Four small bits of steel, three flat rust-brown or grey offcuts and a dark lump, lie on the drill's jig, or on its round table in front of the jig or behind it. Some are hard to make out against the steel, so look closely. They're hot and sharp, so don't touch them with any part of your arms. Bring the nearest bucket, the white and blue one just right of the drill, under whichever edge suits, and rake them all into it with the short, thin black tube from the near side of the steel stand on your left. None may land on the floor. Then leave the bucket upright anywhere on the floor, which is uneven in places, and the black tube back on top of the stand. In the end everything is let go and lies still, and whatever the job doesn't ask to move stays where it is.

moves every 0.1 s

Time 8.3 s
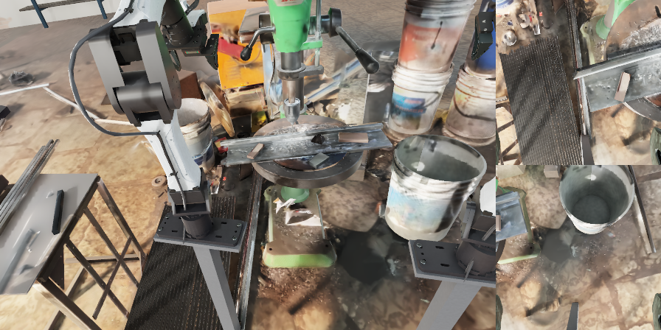C538 R621565399510588547597502476098 L463567437511590543597499476098

R508516504497503501500 L483510499502498497500
R516532507494506503500 L467520499504496494500
R528550514492509504491 L447530500509494491487
R536561519492512504491 L440532502513495490487
R539565522492513504489 L438534500516495491484
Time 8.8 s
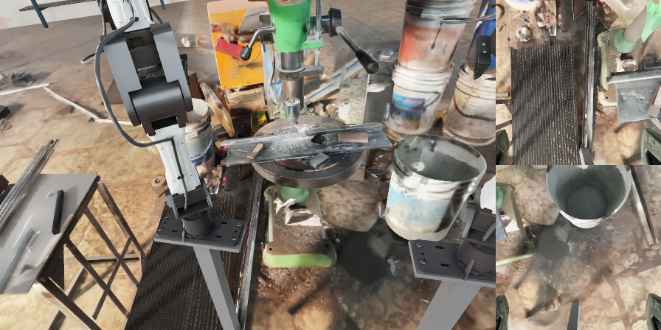C538 R630581405510591540595503468088 L440579437509585551600493494084

R539566522492514504493 L441535499517497492490
R539564523493514503489 L443534492517497494487
R539563523493514503492 L444533488518497496491
R540562523493514503490 L444535484517497497488
R540562523494515502493 L444538481517497497492
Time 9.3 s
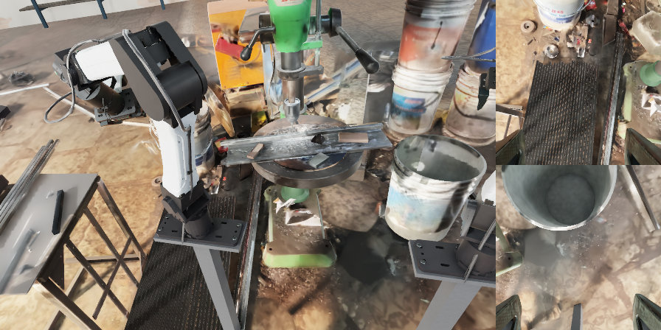C538 R646609416512595529588503453071 L409597431501573568599489511064

R541561524495515502490 L446539477517497498489
R542558526496515501492 L447538474517497499492
R545555529497514500489 L449537470517497501491
R546552530497514499492 L450537467517496503494
R543552529498513499490 L453537462516496505494
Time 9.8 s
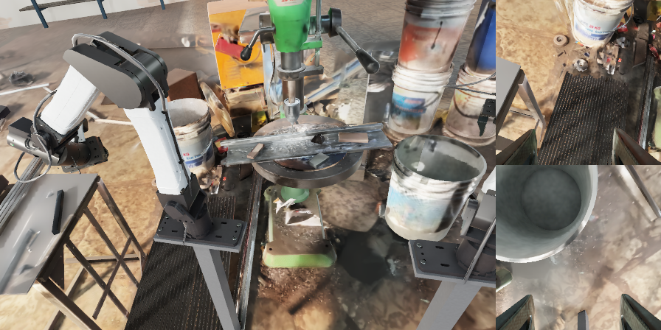C538 R661637426512598518580501440054 L381616417488561578596488524049

R542553528498513499493 L456537459515496505500
R537553524499511499493 L459536454515496507500
R533554522499509499495 L460535451514496510500
R526553518500506499500 L459530449513496512500
R522552516501504499500 L457525449512496514500
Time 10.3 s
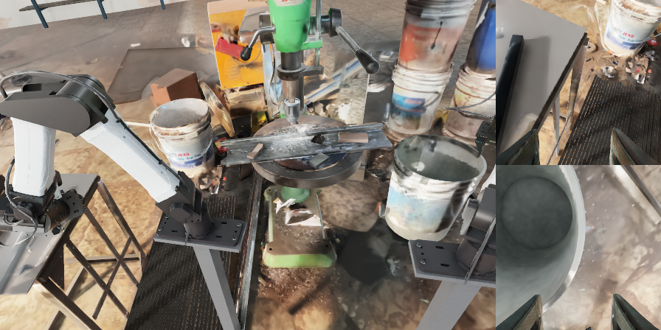C538 R672661435513598513574500432046 L363637394474550583593488536047

R517545513502503498500 L460517456511497515500
R516538512503502498500 L465512463509498514500
R514519512503501497500 L475500479507500511500
R514504512504501497500 L481491490504501510500
R513496510504501497500 L488487498504502508500
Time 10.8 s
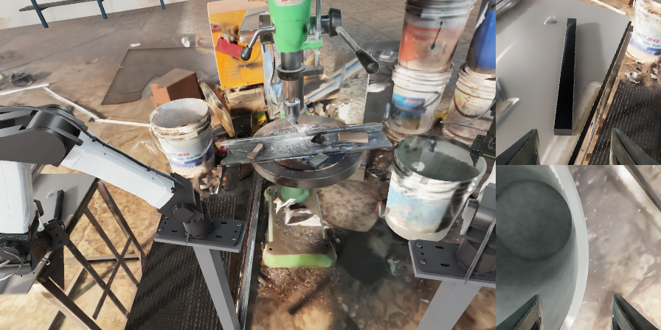C538 R675673438514598514573500432046 L353643382466543583591494541047

R511496508503501497500 L491489500503502507500
R509498505502501498500 L494491500504502505500
R508499504502501498500 L495492500503502505500
R508499504502501498500 L495492500503502505500
R508499504 L495492500503502505500
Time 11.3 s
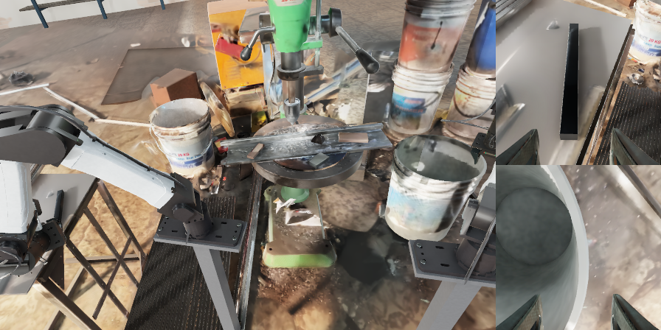C538 R676672439515598516573500432046 L352642382465542584592496540047

R507500503 L496493500503501504500
R505501501 L498496500502501502500
R501503499
R499503499
R499502499
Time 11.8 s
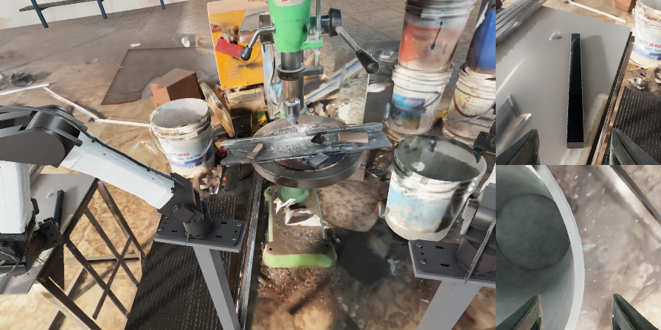C538 R678672440516597517573500431046 L351640382465539585592499539047

R499502499
hold
hold
hold
hold
R499518500499500501500 L498511508501499496500
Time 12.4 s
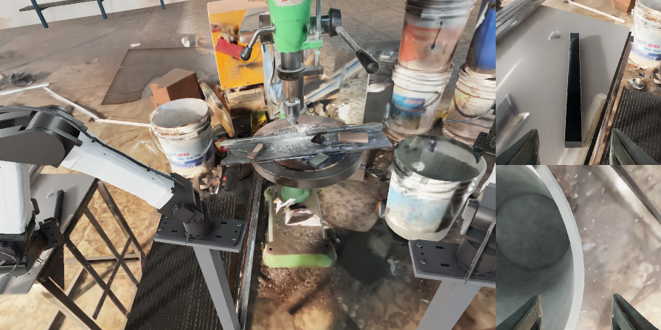C538 R678673440516597517573500431046 L351641382465539585592498539047

R499535501 L496521517501498493500
R498547499498500502500 L494526522501498492500
R497548497497500502500 L495527526501499492500
R500538501 L496524520500499494500
R503529505502500499500 L497522513500499496500
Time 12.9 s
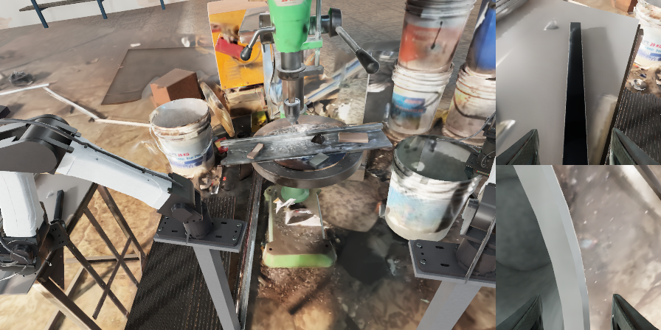C538 R677692438514598514573499431046 L348650388466538586592496539047

R505514508503500498500 L496514507499499499500
R505504509503500498500 L495507504498499502500
R505497508503500498500 L495501504
R504495507503500498500 L497501504
R502496505 L498502504
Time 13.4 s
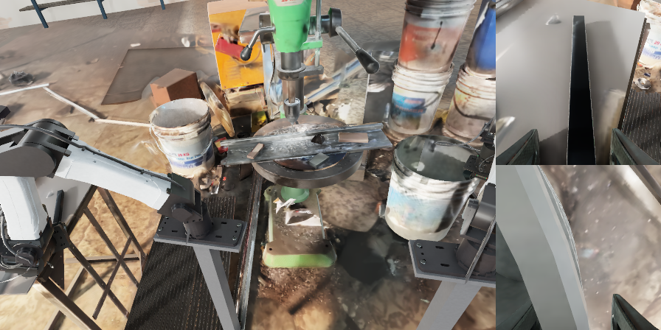C538 R678695440516597516573500431046 L347652389464538585592498539047

R501496503 L499502504
R500496502 L499502504
R500496502 L499502504
R500496502 L499502504
R500497502 L500501502
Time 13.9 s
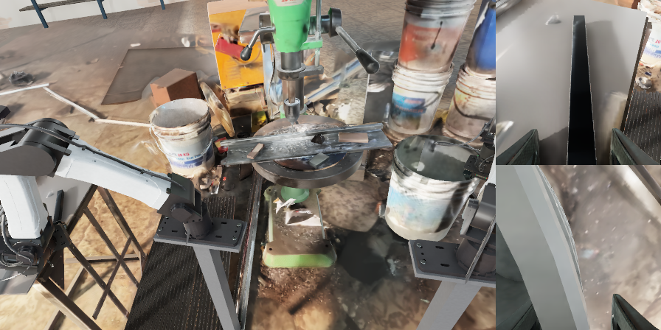C538 R678695440516597516572500431046 L347652390464539585592499539047

R500497502
R500497502
R500497502
R500497502
R501497502
R501497501
R501497501
R501497501
R500497501
R500497501
R501497501
R501497501
R500497501
R500498501
R500498501
R501498501
R501498501
R501498501500500500460 L501500500500500500460
R500498501500500500460 L501500500500500500460
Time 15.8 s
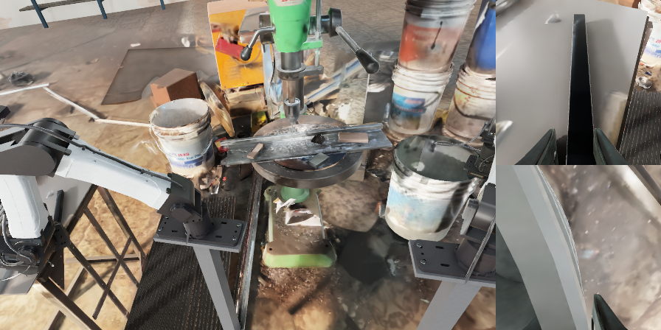C538 R679695440517597516572499431015 L347652390464539585592498539020

R500498501500500500478 L500500500500500500476
R499498503501499501492 L500501500500500500486
R499498502501499501493 L500500500500500500486
R499498502501499501493 L500501500500500500486
R501483504 L498487500
R502468505502499500493 L497474500500500502490
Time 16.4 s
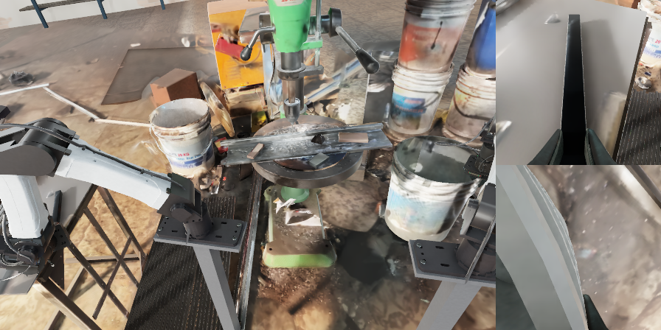C538 R678695439517597515572498430007 L347652390465539585592497540015

R503458507503499499493 L497465500
R504450510504499498493 L494458499500500504490
R505453512505499498493 L495464500501501504490
R506459514506499498493 L497474501501501503490
R506464518508500499493 L497483501
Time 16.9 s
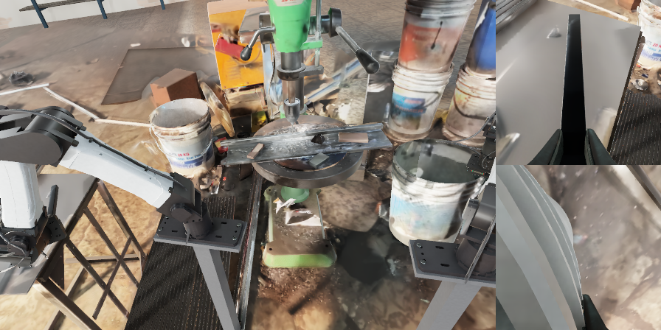C538 R677690434516598508572494431007 L347645389465541584591496540015

R506465520509500500493 L497485501
R506466521509500500493 L496484501501501503490
R506466522509500500493 L496484501501501503490
R506466522509500499493 L496483501501501503490
R507466523510500499493 L495484501501501504490
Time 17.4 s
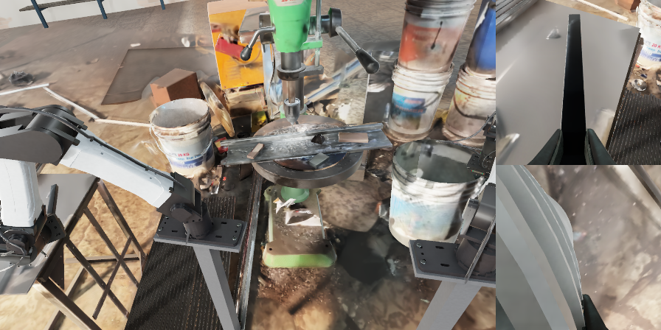C538 R677690434516599507572494431007 L347644389465541584591496540015

R507468523510500499493 L496488501501501503490
R507470522510500499493 L498493501
R504478519508500500493 L498496501
R501490513506500501493 L498497501
R500500506503500501493 L497497500
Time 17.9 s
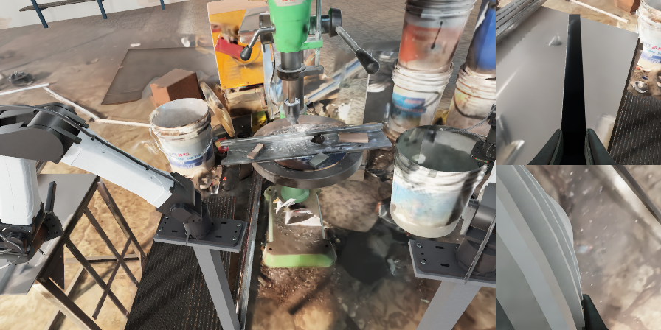C538 R679681439517597515573498431007 L347642390464540585592497540015

R499505501 L498498500
R499506499
R500505499
R500505498
R488503490499501501493 L510484514499504503490
R475502482498501502493 L520469528497508505490
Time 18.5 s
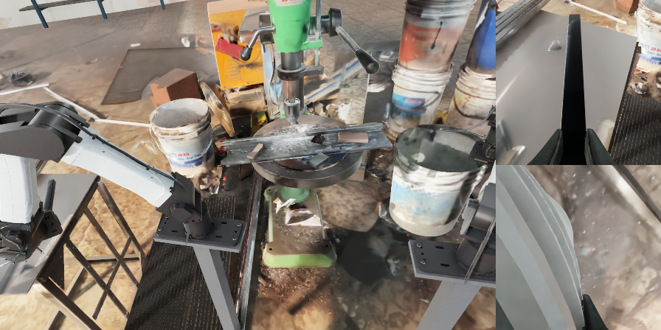C538 R678682439517597517572499431007 L348639391466539585592498538015

R465501474497501502493 L536453545496512506490
R459497472497499502493 L548449554495515505490
R458497478498497501493 L556456553494514501490
R460495482 L557464549493513500490
R462495481 L562473541491510498490
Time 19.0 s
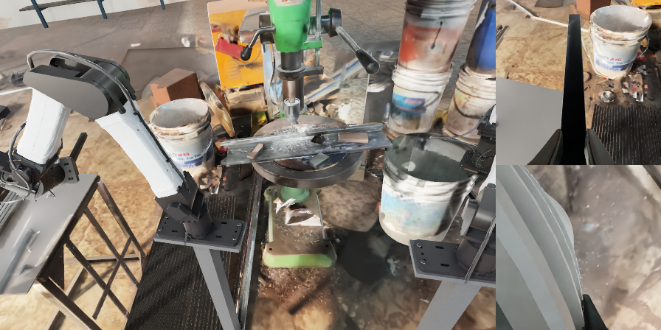C538 R665682430516598515573499431007 L368613415484541590599504516015

R463497480 L566479536490507497490
R463499477 L572487527489504496490
R462501475499499501493 L575492521488501494490
R461502473 L576500513487497493490
R460503472497499501493 L575505509486495493490
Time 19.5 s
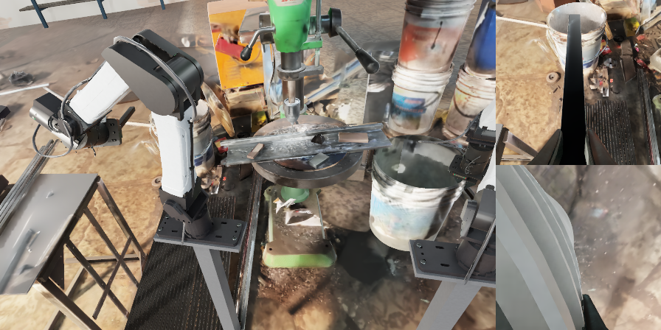C538 R652681423516597518574501432007 L402600428495549587600506502015

R460504472497499501493 L573510503486492493490
R460504472 L570514499485489493490
R461504471 L567515496486486493490
R462504470497500500493 L564515495486484493490
R463505469497500500493 L560516491487483493490
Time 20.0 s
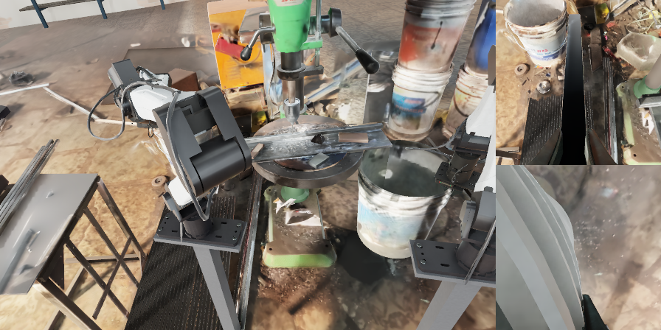C538 R638680417515597519575501434007 L442596431503558582600503494015

R463506468496501500493 L556517487488482494490
R463506467496501500493 L550518481491483496490
R463506466496501500493 L545518478493483497490
R464506465496501500493 L538517473496484498490
R465507465496501500493 L533515472500485498490
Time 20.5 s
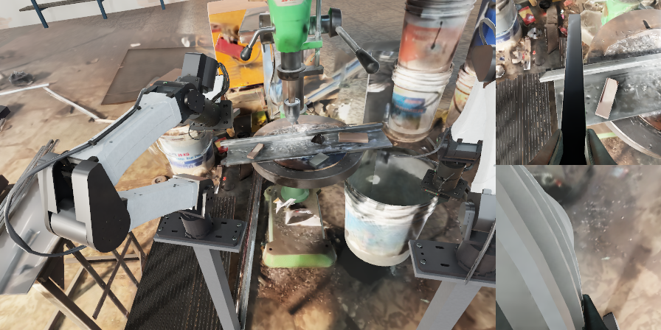C538 R625680409514597520576502435007 L477599419517566573598494482015

R466507465496501499493 L527512469504486497490
R467507465496501499493 L525511469507487495490
R476506470496501499493 L525513466509488495490
R485506475497501499493 L527515464510490494490
R494506479497501498493 L527519464515492496490
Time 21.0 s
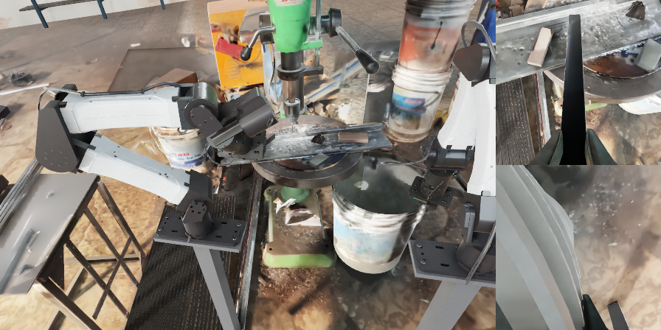C538 R615680404513597521577503437007 L495608395526570567595495469015

R497505482497502498493 L529519465519494495490
R498505483496501498493 L524527479525495495490
R498505482496501498493 L521533492529497493490
R498506482496500498493 L512537508530498492490
R497506482496500498493 L506537517529500493490
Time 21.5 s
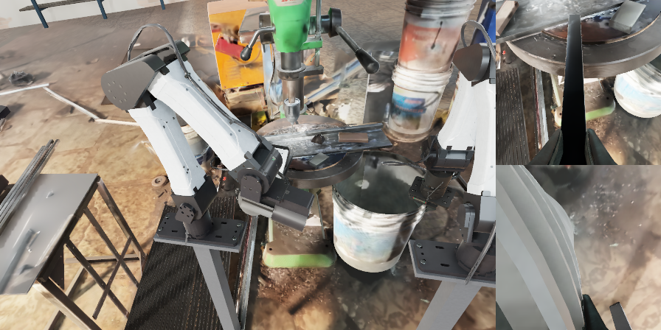C538 R615680404514597521576503436007 L505627384524557579595504469015

R498505483496500498493 L503526518524500493490
R499504488496500498493 L503517515519501495490
R500503493 L503509509511501495490
R501502498 L501505506507502497490
R501502498 L496503506506501499490
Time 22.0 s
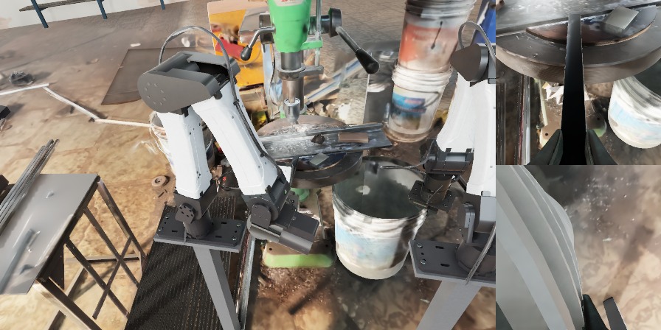C538 R614681400516597518577500436007 L510634385529545584595497469015

R500502499 L493502508507501502490
R500502499 L492502508507501503490
R500502499 L492502508507501503490
R500502499 L491502508507501503490
R500502499 L491502508507501503490
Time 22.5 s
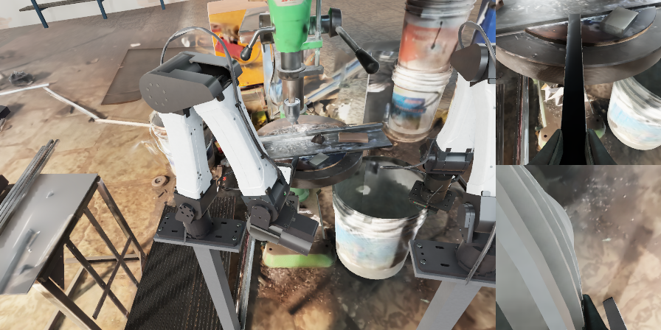C538 R614681400516597518576500436007 L509634386529544585595498469015

L493500507506501503490
L497499504504500501490
L499498502
L500497502
L501497501
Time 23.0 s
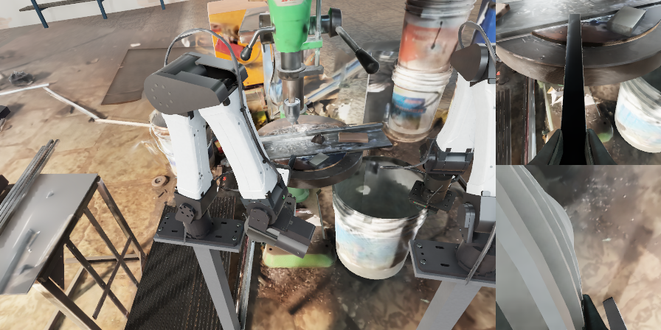C538 R614681400516597518576500436007 L508635387528542586595501469015

L501497501
L501497501
L502497501
L501498500
L501498500
hold
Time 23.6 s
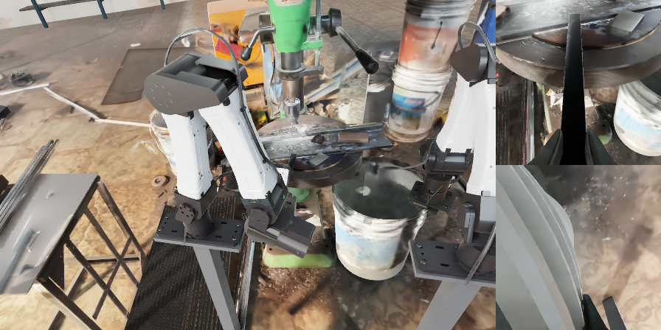C538 R614681400516597518576500436007 L508634387528541587595500469015

hold
hold
hold
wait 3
L513503498500499502490
L525506496501498503490
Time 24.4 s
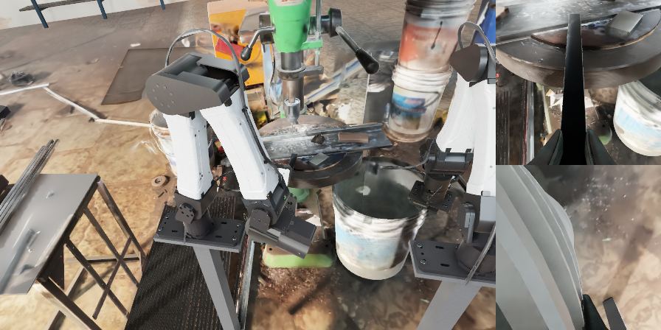C538 R614681400516597518576500436007 L509635386528541587595501469015

L535505496501498503490
L537502497
L535500499500499503490
L534500500500499504490
L534500501501499504490
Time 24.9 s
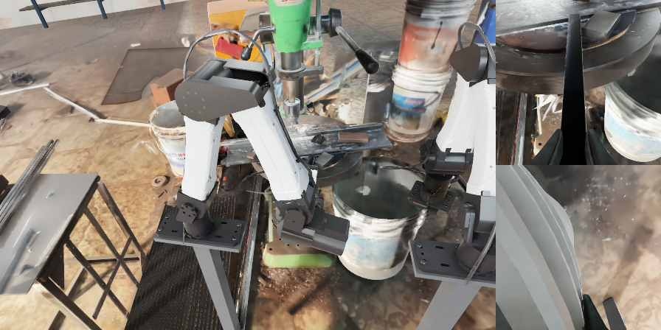C538 R614681400516597518576500436007 L523636385525541588596502472015

L534500501501500503490
L534501501
L534501501500501503490
L534501502500501503490
L534501502500501503490
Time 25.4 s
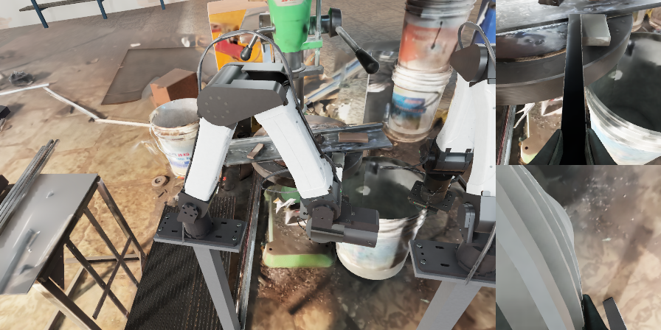C538 R614681400516597518576500436007 L537636385524541588596501473015

L535502501500501503490
L535503501500501503490
L535504501
L535505502
L535504502
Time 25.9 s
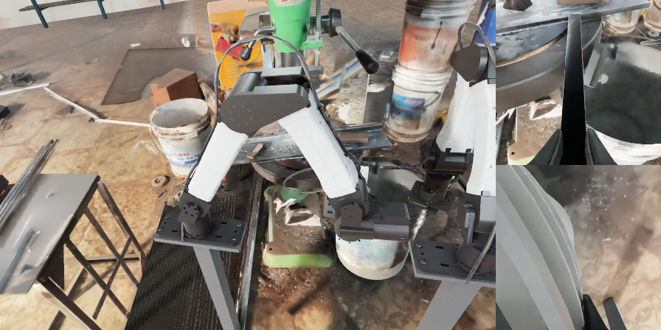C538 R614681400516597518576500436007 L550636385524540588596502473015

L534504502499500501490
L527502501
L520501501498500500490
L512501501
R497499502 L507502502
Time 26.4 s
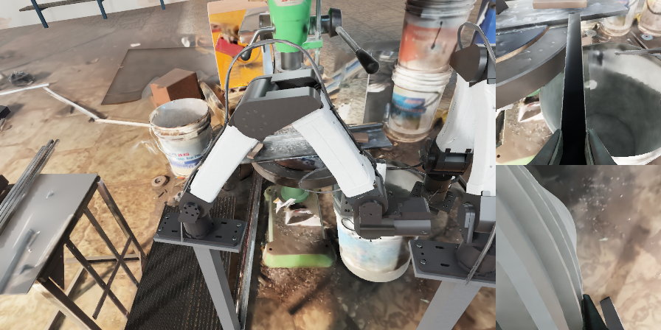C538 R615682400517597517576498436007 L558635385525540588596499473015

R498499502 L504504502
R498499501 L503505502
L503505502
L503505502
L503504501
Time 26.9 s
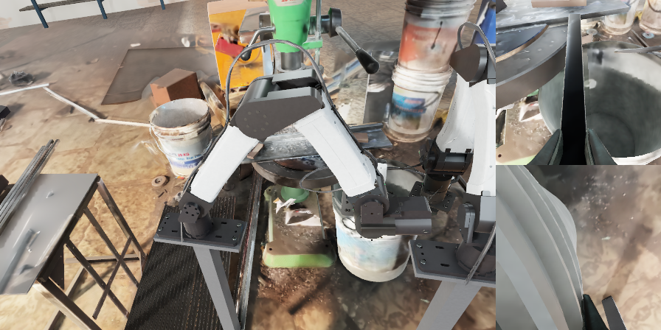C538 R614682400515597517577499436007 L559636386524541588596501473015

L503503500
L502501499
hold
hold
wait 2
R511501508 L487482498497499496490
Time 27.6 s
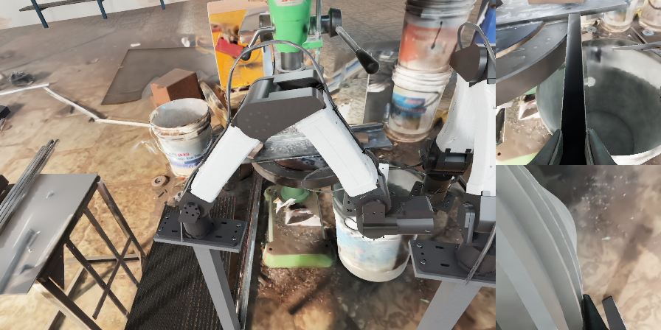C538 R614682400515597517577499436008 L559636386524542587596501473015

R522503515501499500493 L474465495494499493490
R529504522 L449452494491497490490
R534505524 L434446493489495486490
R533505521 L421465495490492487490
R529507516 L415485499491490489490
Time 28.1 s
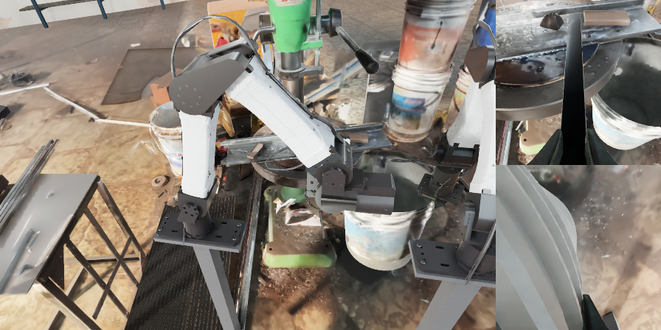C538 R625682409516597520576501435008 L535620386521548585597498477015

R519508509498498501493 L412499507493487492490
R512507504497498501493 L413501513495485492490
R505506500497498502493 L417500522497482493490
R502506500498498502493 L418501528499481495490
R502505501 L422506532502481499490
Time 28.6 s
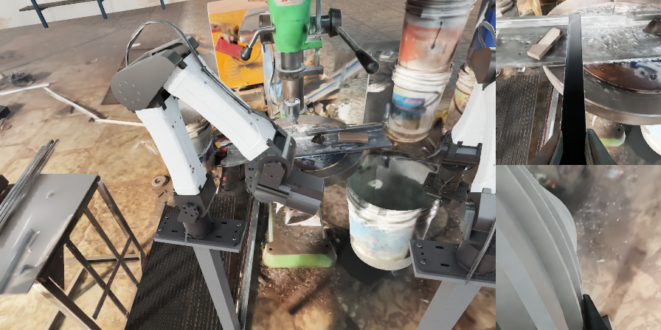C538 R628683410516597519576500435008 L499619395503550586600499497015

R503504502 L425509534504482504490
R503504502 L443519528507488507490
R503504502 L459525522509494510490
R503503501 L480529514509500508490
R501502500 L490528510508503507490
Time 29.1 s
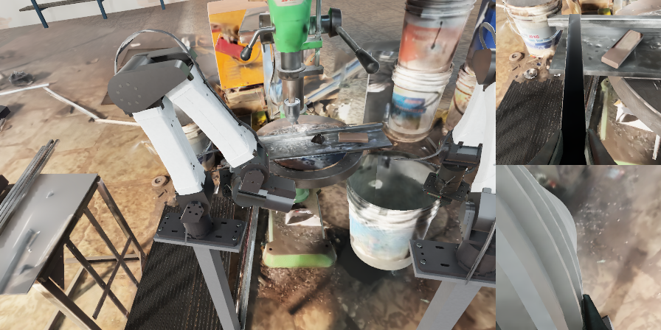C538 R629683410516597519576500435008 L482630404487545589599504513015

L499519505506503501490
L501511503504502498490
L500503502503501497490
L496501501
L493501501
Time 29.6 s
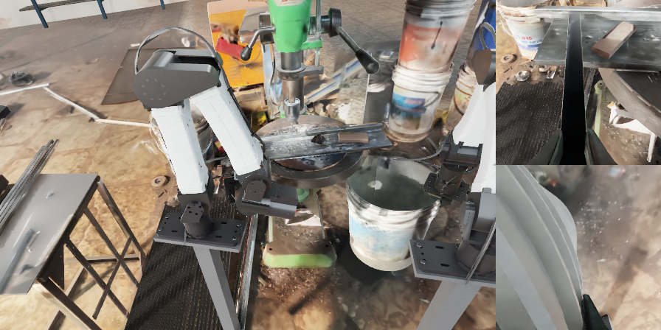C538 R629684410515597518577500436008 L484633405489542590599501512015

L494501501
L493501500
L493501500
L495500500
L497500500
hold
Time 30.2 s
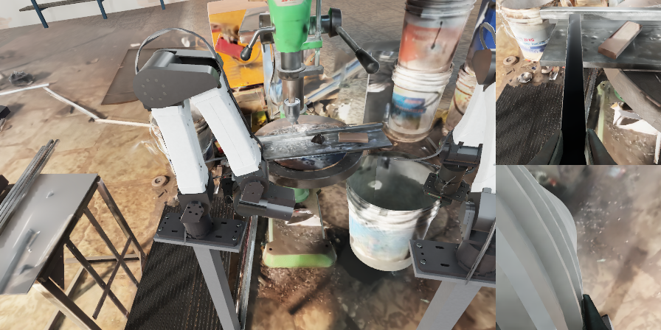C538 R629684410515597518577500436008 L482634405489541590599502512015

hold
hold
hold
L516500501500502502490
L531500502500504505490
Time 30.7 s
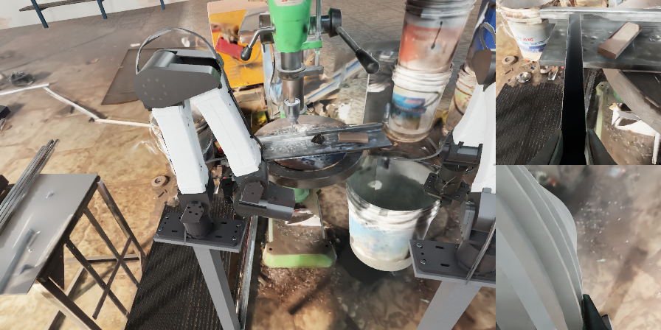C538 R629684410515597518577500436008 L484634405489541591599501511015

L543499500500509507490
L546499498499513508490
L544499498499513509490
L543499500499513510490
L545500500499510508490
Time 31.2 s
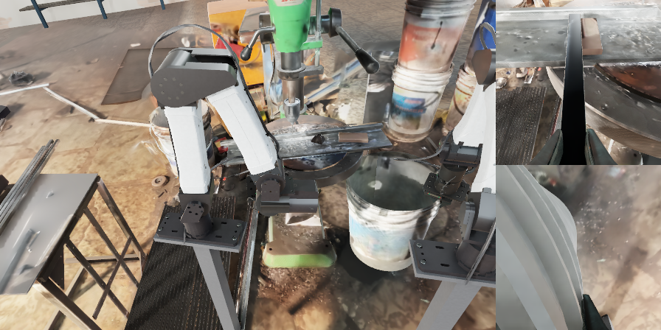C538 R629684410515597518577500436008 L502634405501541591600501499015

L546501501499508507490
L547502501499505504490
L547501502499503502490
L546501502499501501490
L546501502499501500490
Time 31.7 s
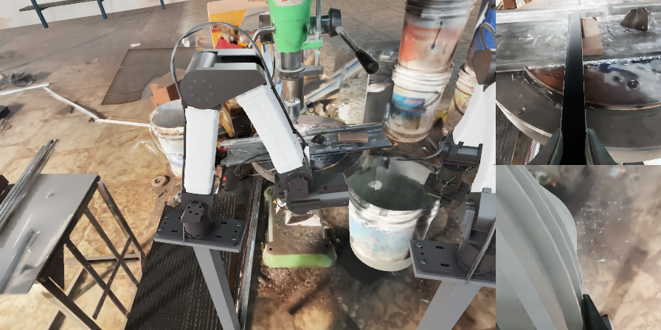C538 R629684410515597518577500436008 L520634405506541591600501494015

L546501503
L544501503
L543501505499500503490
L543501505498500503490
L542502506498501504490
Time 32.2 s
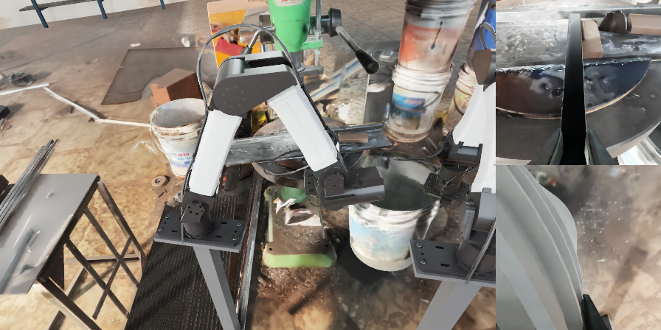C538 R629684410515597518577500436008 L538634406506540591600499494015

L542502507498501504490
L540503506498503505490
L539503506498504506490
L537504505498506507490
L537504504498507507490
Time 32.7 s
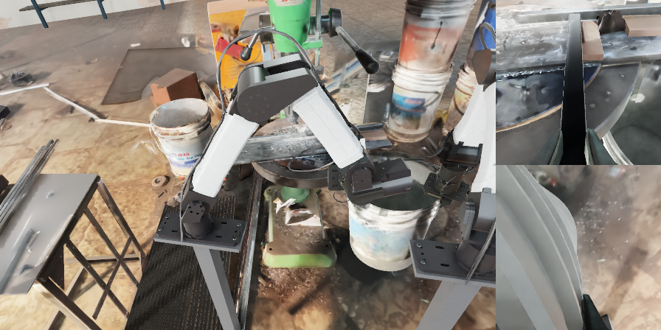C538 R629684410515597518577500436008 L552634407508541591600502491015

L537504504498509507490
L538505504498510507490
L538506504498512508490
L538506505498513509490
L539507505497514509490
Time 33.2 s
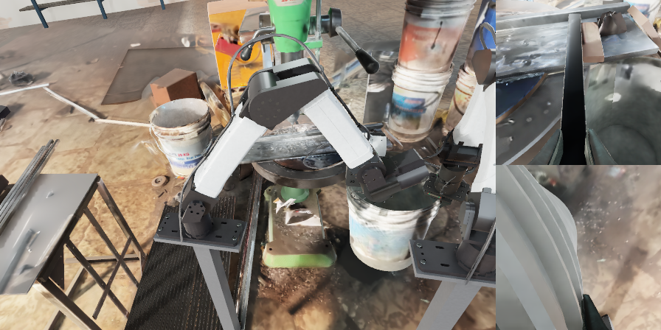C538 R629684410515597518577500436008 L565634408516540590598502481015

L540508505497516509490
L541508506497516507490
L540507506497517506490
R499499502 L535504505498513503490
R499499503 L528501504498509500490
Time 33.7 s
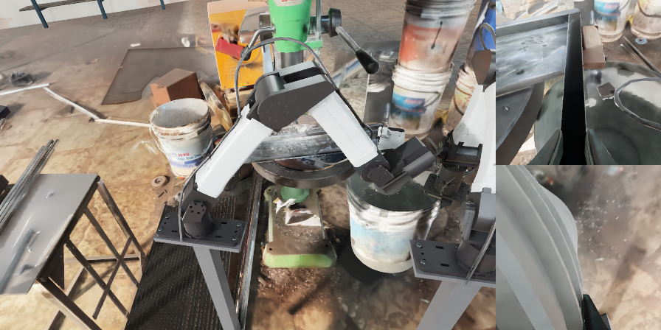C538 R629684409515597517576499436008 L578634411529541586594503467015

R500498502 L520501502498506499490
R500498502 L515501501498504500490
R500498503 L512502502498503500490
R500498503 L511502502498503500490
R500498503 L509503502499503501490
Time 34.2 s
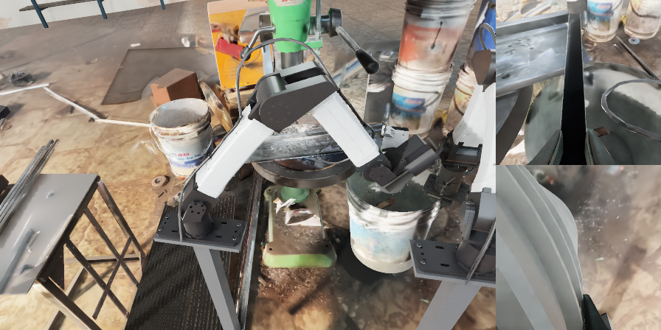C538 R629684409515597517577500436008 L581634411532541585593501464015

R500498502 L509503502
R501497503 L507502502
R500497503 L505502501
R500497503 L503502500
R500497503 L501502500
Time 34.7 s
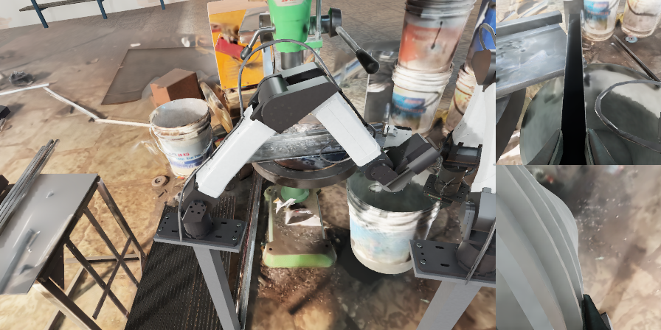C538 R629684409515597517577499436008 L583634411533542585593502463015

R500497503
R500497503
R501497503
R501497503
R501497503
R501498503
R501498503
R501498503
R501498502
R501498502
R501498502
R501498502
R501498502
R515498511 L488482491498498496490
R529497521502499500493 L476462482496496493490
R540498527503500500493 L451453472492498494490
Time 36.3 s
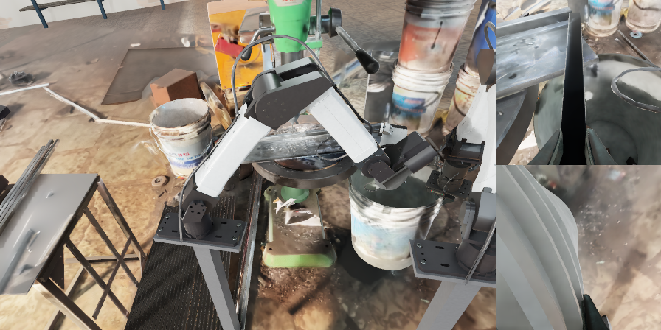C538 R631683412513598518577501437008 L579633411531544584593504464015

R544501526503502499493 L437447464489500492490
R541508521 L430451462487503491490
R533515512497502502493 L428458464486505492490
R526522505494500505493 L426467468486505494490
R522525503493499506493 L426472471486504496490
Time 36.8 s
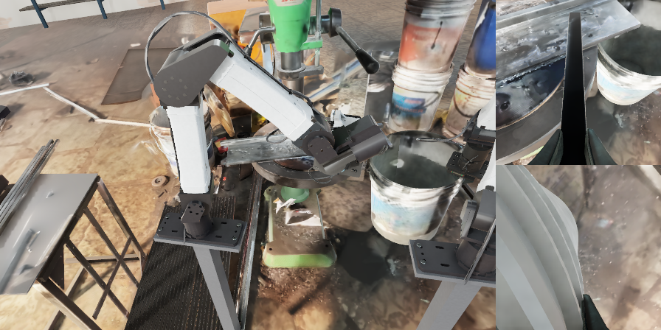C538 R653678426518595524574503433008 L544618396534560572591499458015

R522524506495499506493 L425473482488501496490
R525520512497499505493 L424474493489499496490
R529514518500500504493 L422478510491496498490
R533510522502501503493 L421482522493494501490
R533510523502502503493 L422487535496492505490
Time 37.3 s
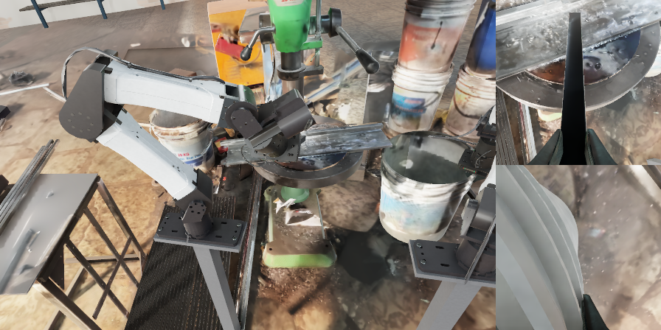C538 R666681433516596521574502433008 L510609399529571564593494465015

R532512521501502504493 L425492541497493509490
R527517517500501505493 L431494546498494510490
R522522512499501506493 L435497547498496511490
R512529506498500506493 L437498542499499509490
R504534502497500506493 L440497538500502505490
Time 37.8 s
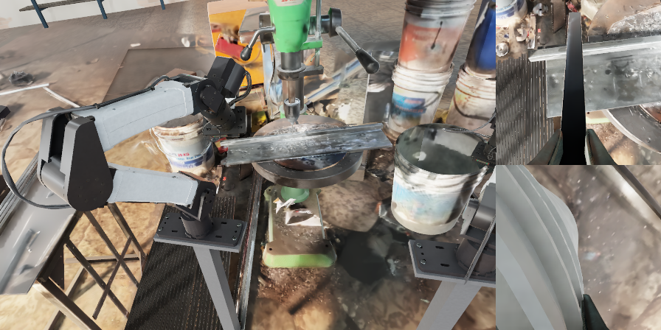C538 R680682440516596522572504430008 L476606422506575566600499492015

R496535499497499506493 L439496529503505502490
R491534497497499506493 L440496524505507501490
R490530496498499505493 L440498517508509500490
R491528498499499504493 L440498513510511500490
R494522501500499503493 L439498506512512499490
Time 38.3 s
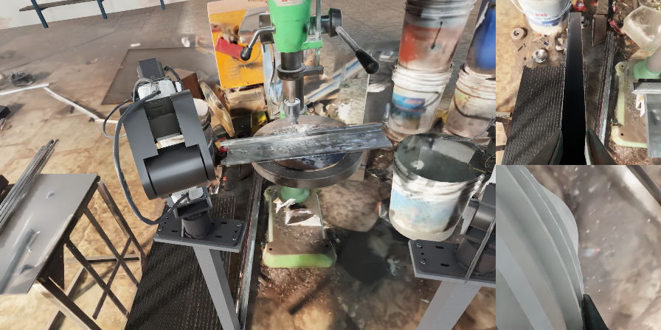C538 R679691439514597519572503430008 L440606432496570571600499507015

R496518503501499503493 L439497503515513500490
R496513504502499503493 L437495501517513500490
R496510504502499502493 L434490502519512502490
R495510503501499503493 L430485502520510504490
R494511501500499503493 L426482502521507507490
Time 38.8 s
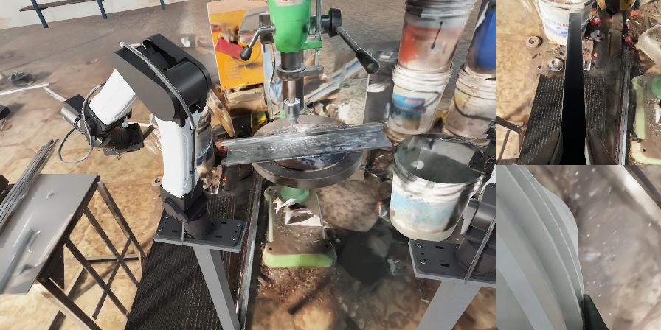C538 R680692440515597520572503431008 L405613428498562578599491509015

R493512500500500504493 L426489495519504507490
R493511499500500504493 L427495489517502507490
R493510498500500503493 L431502480515499506490
R495506498 L433507474513497506490
R497504498 L440513466511494506490
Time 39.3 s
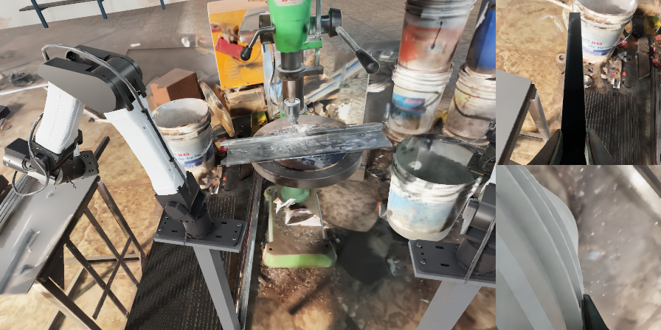C538 R679693440513597521572506431008 L373622418488551585598492518015

R498504498 L444518461510493506490
R498504498 L450523456509491505490
R498504498 L453527453508490504490
R498504498 L457528455507491503490
R498504497 L458529458507491503490
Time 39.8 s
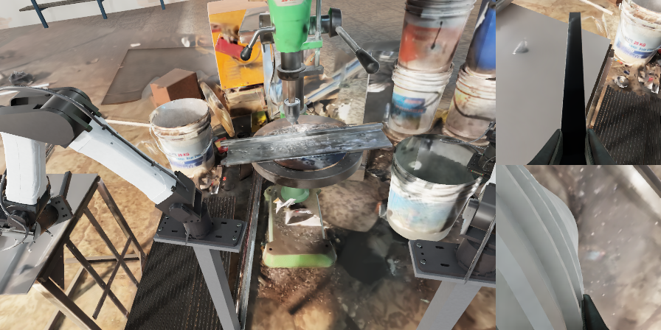C538 R679693440513597521572506431008 L352640396471545584593491537015

R499504497 L467527472506495505490
R498503498 L477526484505497504490
R498503498 L489519499505501504490
R498503498 L496514507504503504490
R499503498 L496504507503503503490
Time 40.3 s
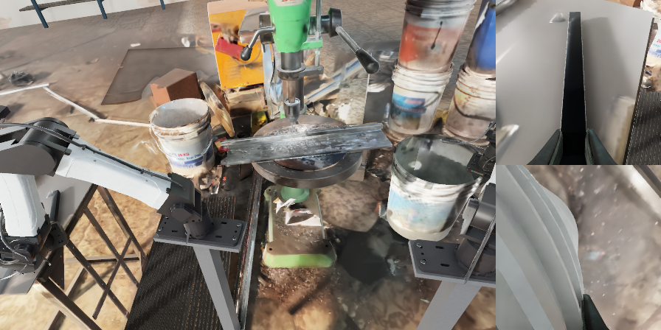C538 R679693440513597521572506431008 L345652390465540584592497540015

R499503498 L496500505501502503490
R499503498 L496499504
R498503498 L497499504
R498503498 L498499504
R499503498 L498499503
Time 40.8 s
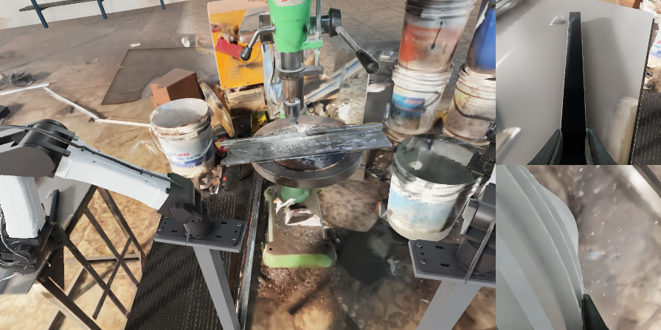C538 R679694440513597521571506430008 L344652390464539585592498540015

R499503498 L498499503
R499503498 L498499503
R498503498 L498499502
R498503498 L499499502
R499503498 L499499502
R499503498 L500499502
R499502498 L500499502
R499502498
R499502498
R498502499
R498502499
R499502499
R499502499
R499502499
R499502499
R499502499
R499502499
R499502499
R499502499
R499502499
R499502499
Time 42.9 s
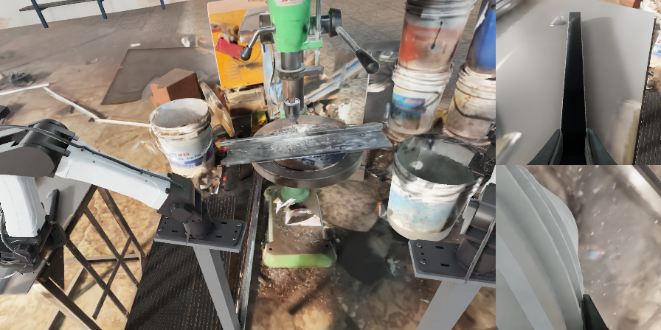C538 R680694440512597521571506430008 L344652391464539585592498539015

R499502499
R499502499
R499502499
R499502499499499500532 L500499499500500500525
R499502499499499500532 L500499499500500500525
R501503493496500499520 L500499498500500500519
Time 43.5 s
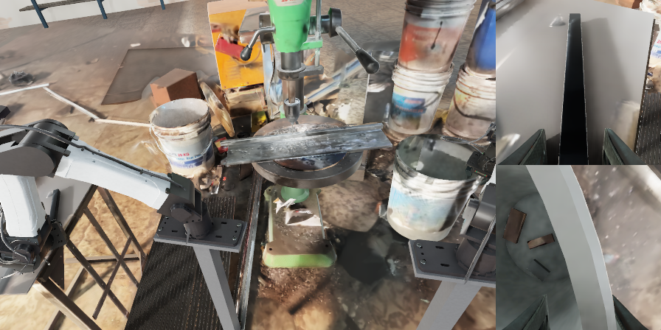C538 R677693443507596528572514432038 L344652391465539585592498539038

R507504488493501495500
R509504486492501494500
R510503487492502494500
R511484491494502493500 L498486499500500502500
R513465497497501493500 L496472498499500504500
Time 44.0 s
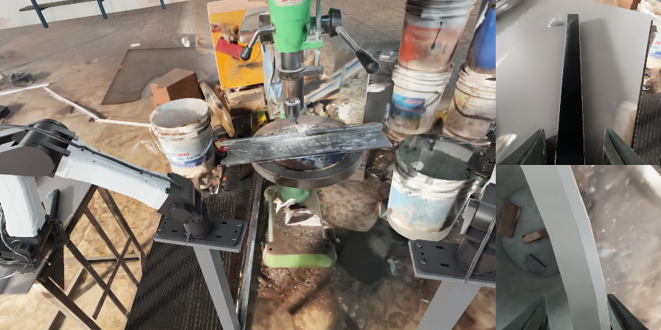C538 R677694440507597523571511431038 L344652391466539585592496539038

R510445503499501493510 L496457492498500507516
R511424511502501493510 L496444486498501511516
R507413523505501491523 L500445476498501512529
R500414529505501491519 L505452469498501511522
R490431525502502494531 L505463471498500508526
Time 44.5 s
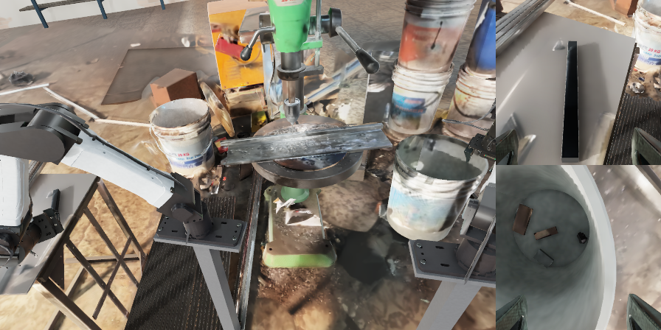C538 R674674444508597522572509431071 L347637385466539585592496539079

R487446522501502495523 L503469476498501508516
R496460516501502495520 L501477486498501505515
R505465510502502495510 L501484492499500503508
R514466508503503494505 L498486495499500504505
R515468507504503493500 L497486495499500504500
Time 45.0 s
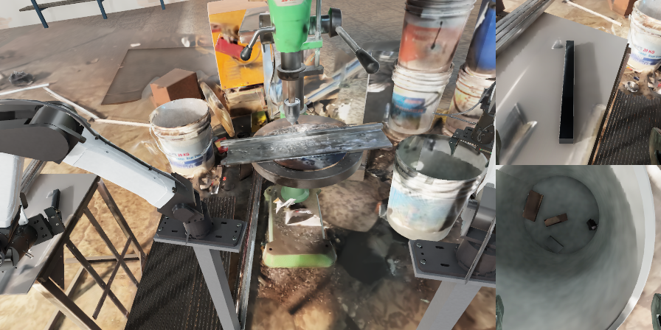C538 R667671446505598518573509432097 L350634381467540586592493539097

R516468508504503493500 L496486495499500505500
R516469507504502493500 L494486495499500506500
R516469508504502493500 L495486495499499506500
R516469508504502493500 L495486495499499505500
R514471508504502494500 L496488496499499505500
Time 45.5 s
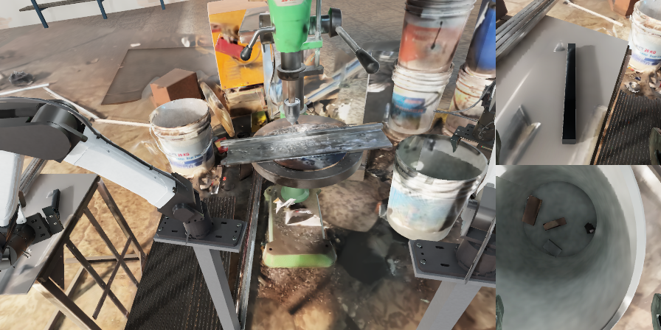C538 R669667447508598519572507431097 L349632380466539585592496539097

R511478506503502496500 L497493498499500503500
R507489502502501498500 L499498499
R502500498
R498506496
R497507497
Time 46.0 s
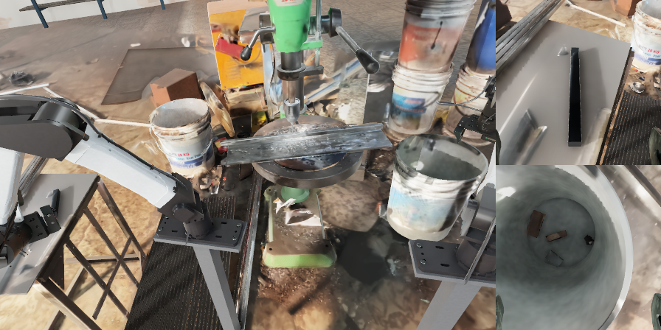C538 R671661449512597522572507431097 L348631380465539585592498539097

R497507497
R498506497
R498506496
R497506497
R498505498
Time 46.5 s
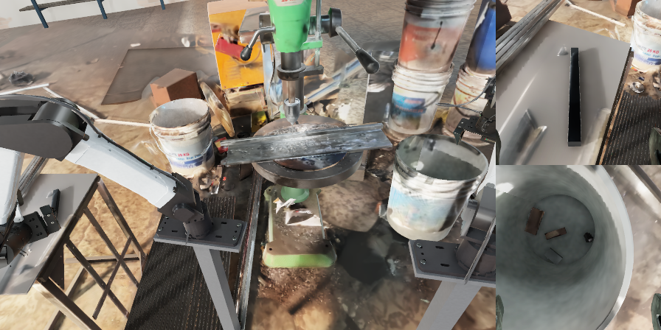C538 R671662448511597521572507431097 L348630380465539585592498539097

R499502500
R500502500
hold
hold
hold
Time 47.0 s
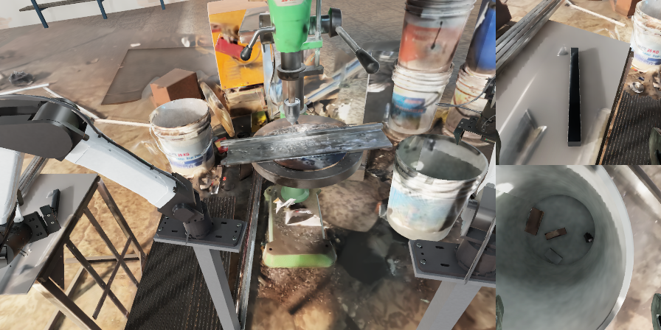C538 R671662448512597522572507431097 L348630380465539585592498539097

hold
hold
hold
hold
hold
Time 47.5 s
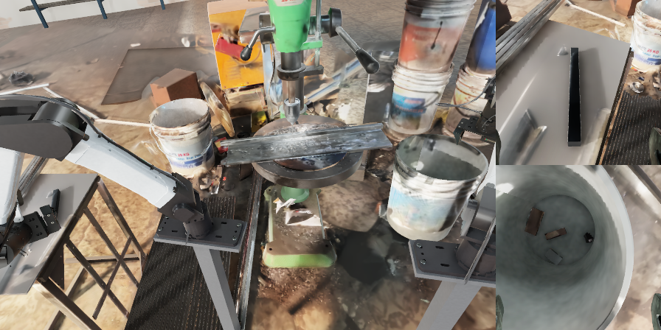C538 R671662448512597522572507431097 L348630380465539585592498539097

hold
hold
hold
hold
hold
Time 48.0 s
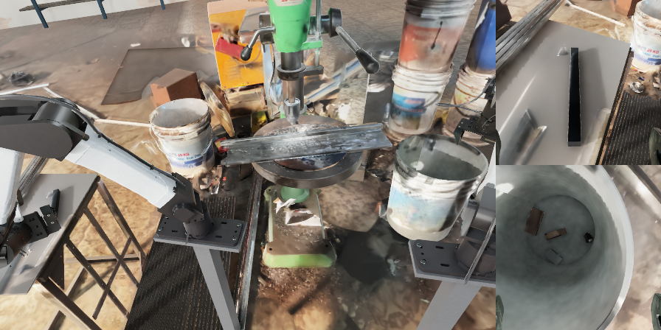C538 R671662448512597522572507431097 L348630380465539585592498539097

done
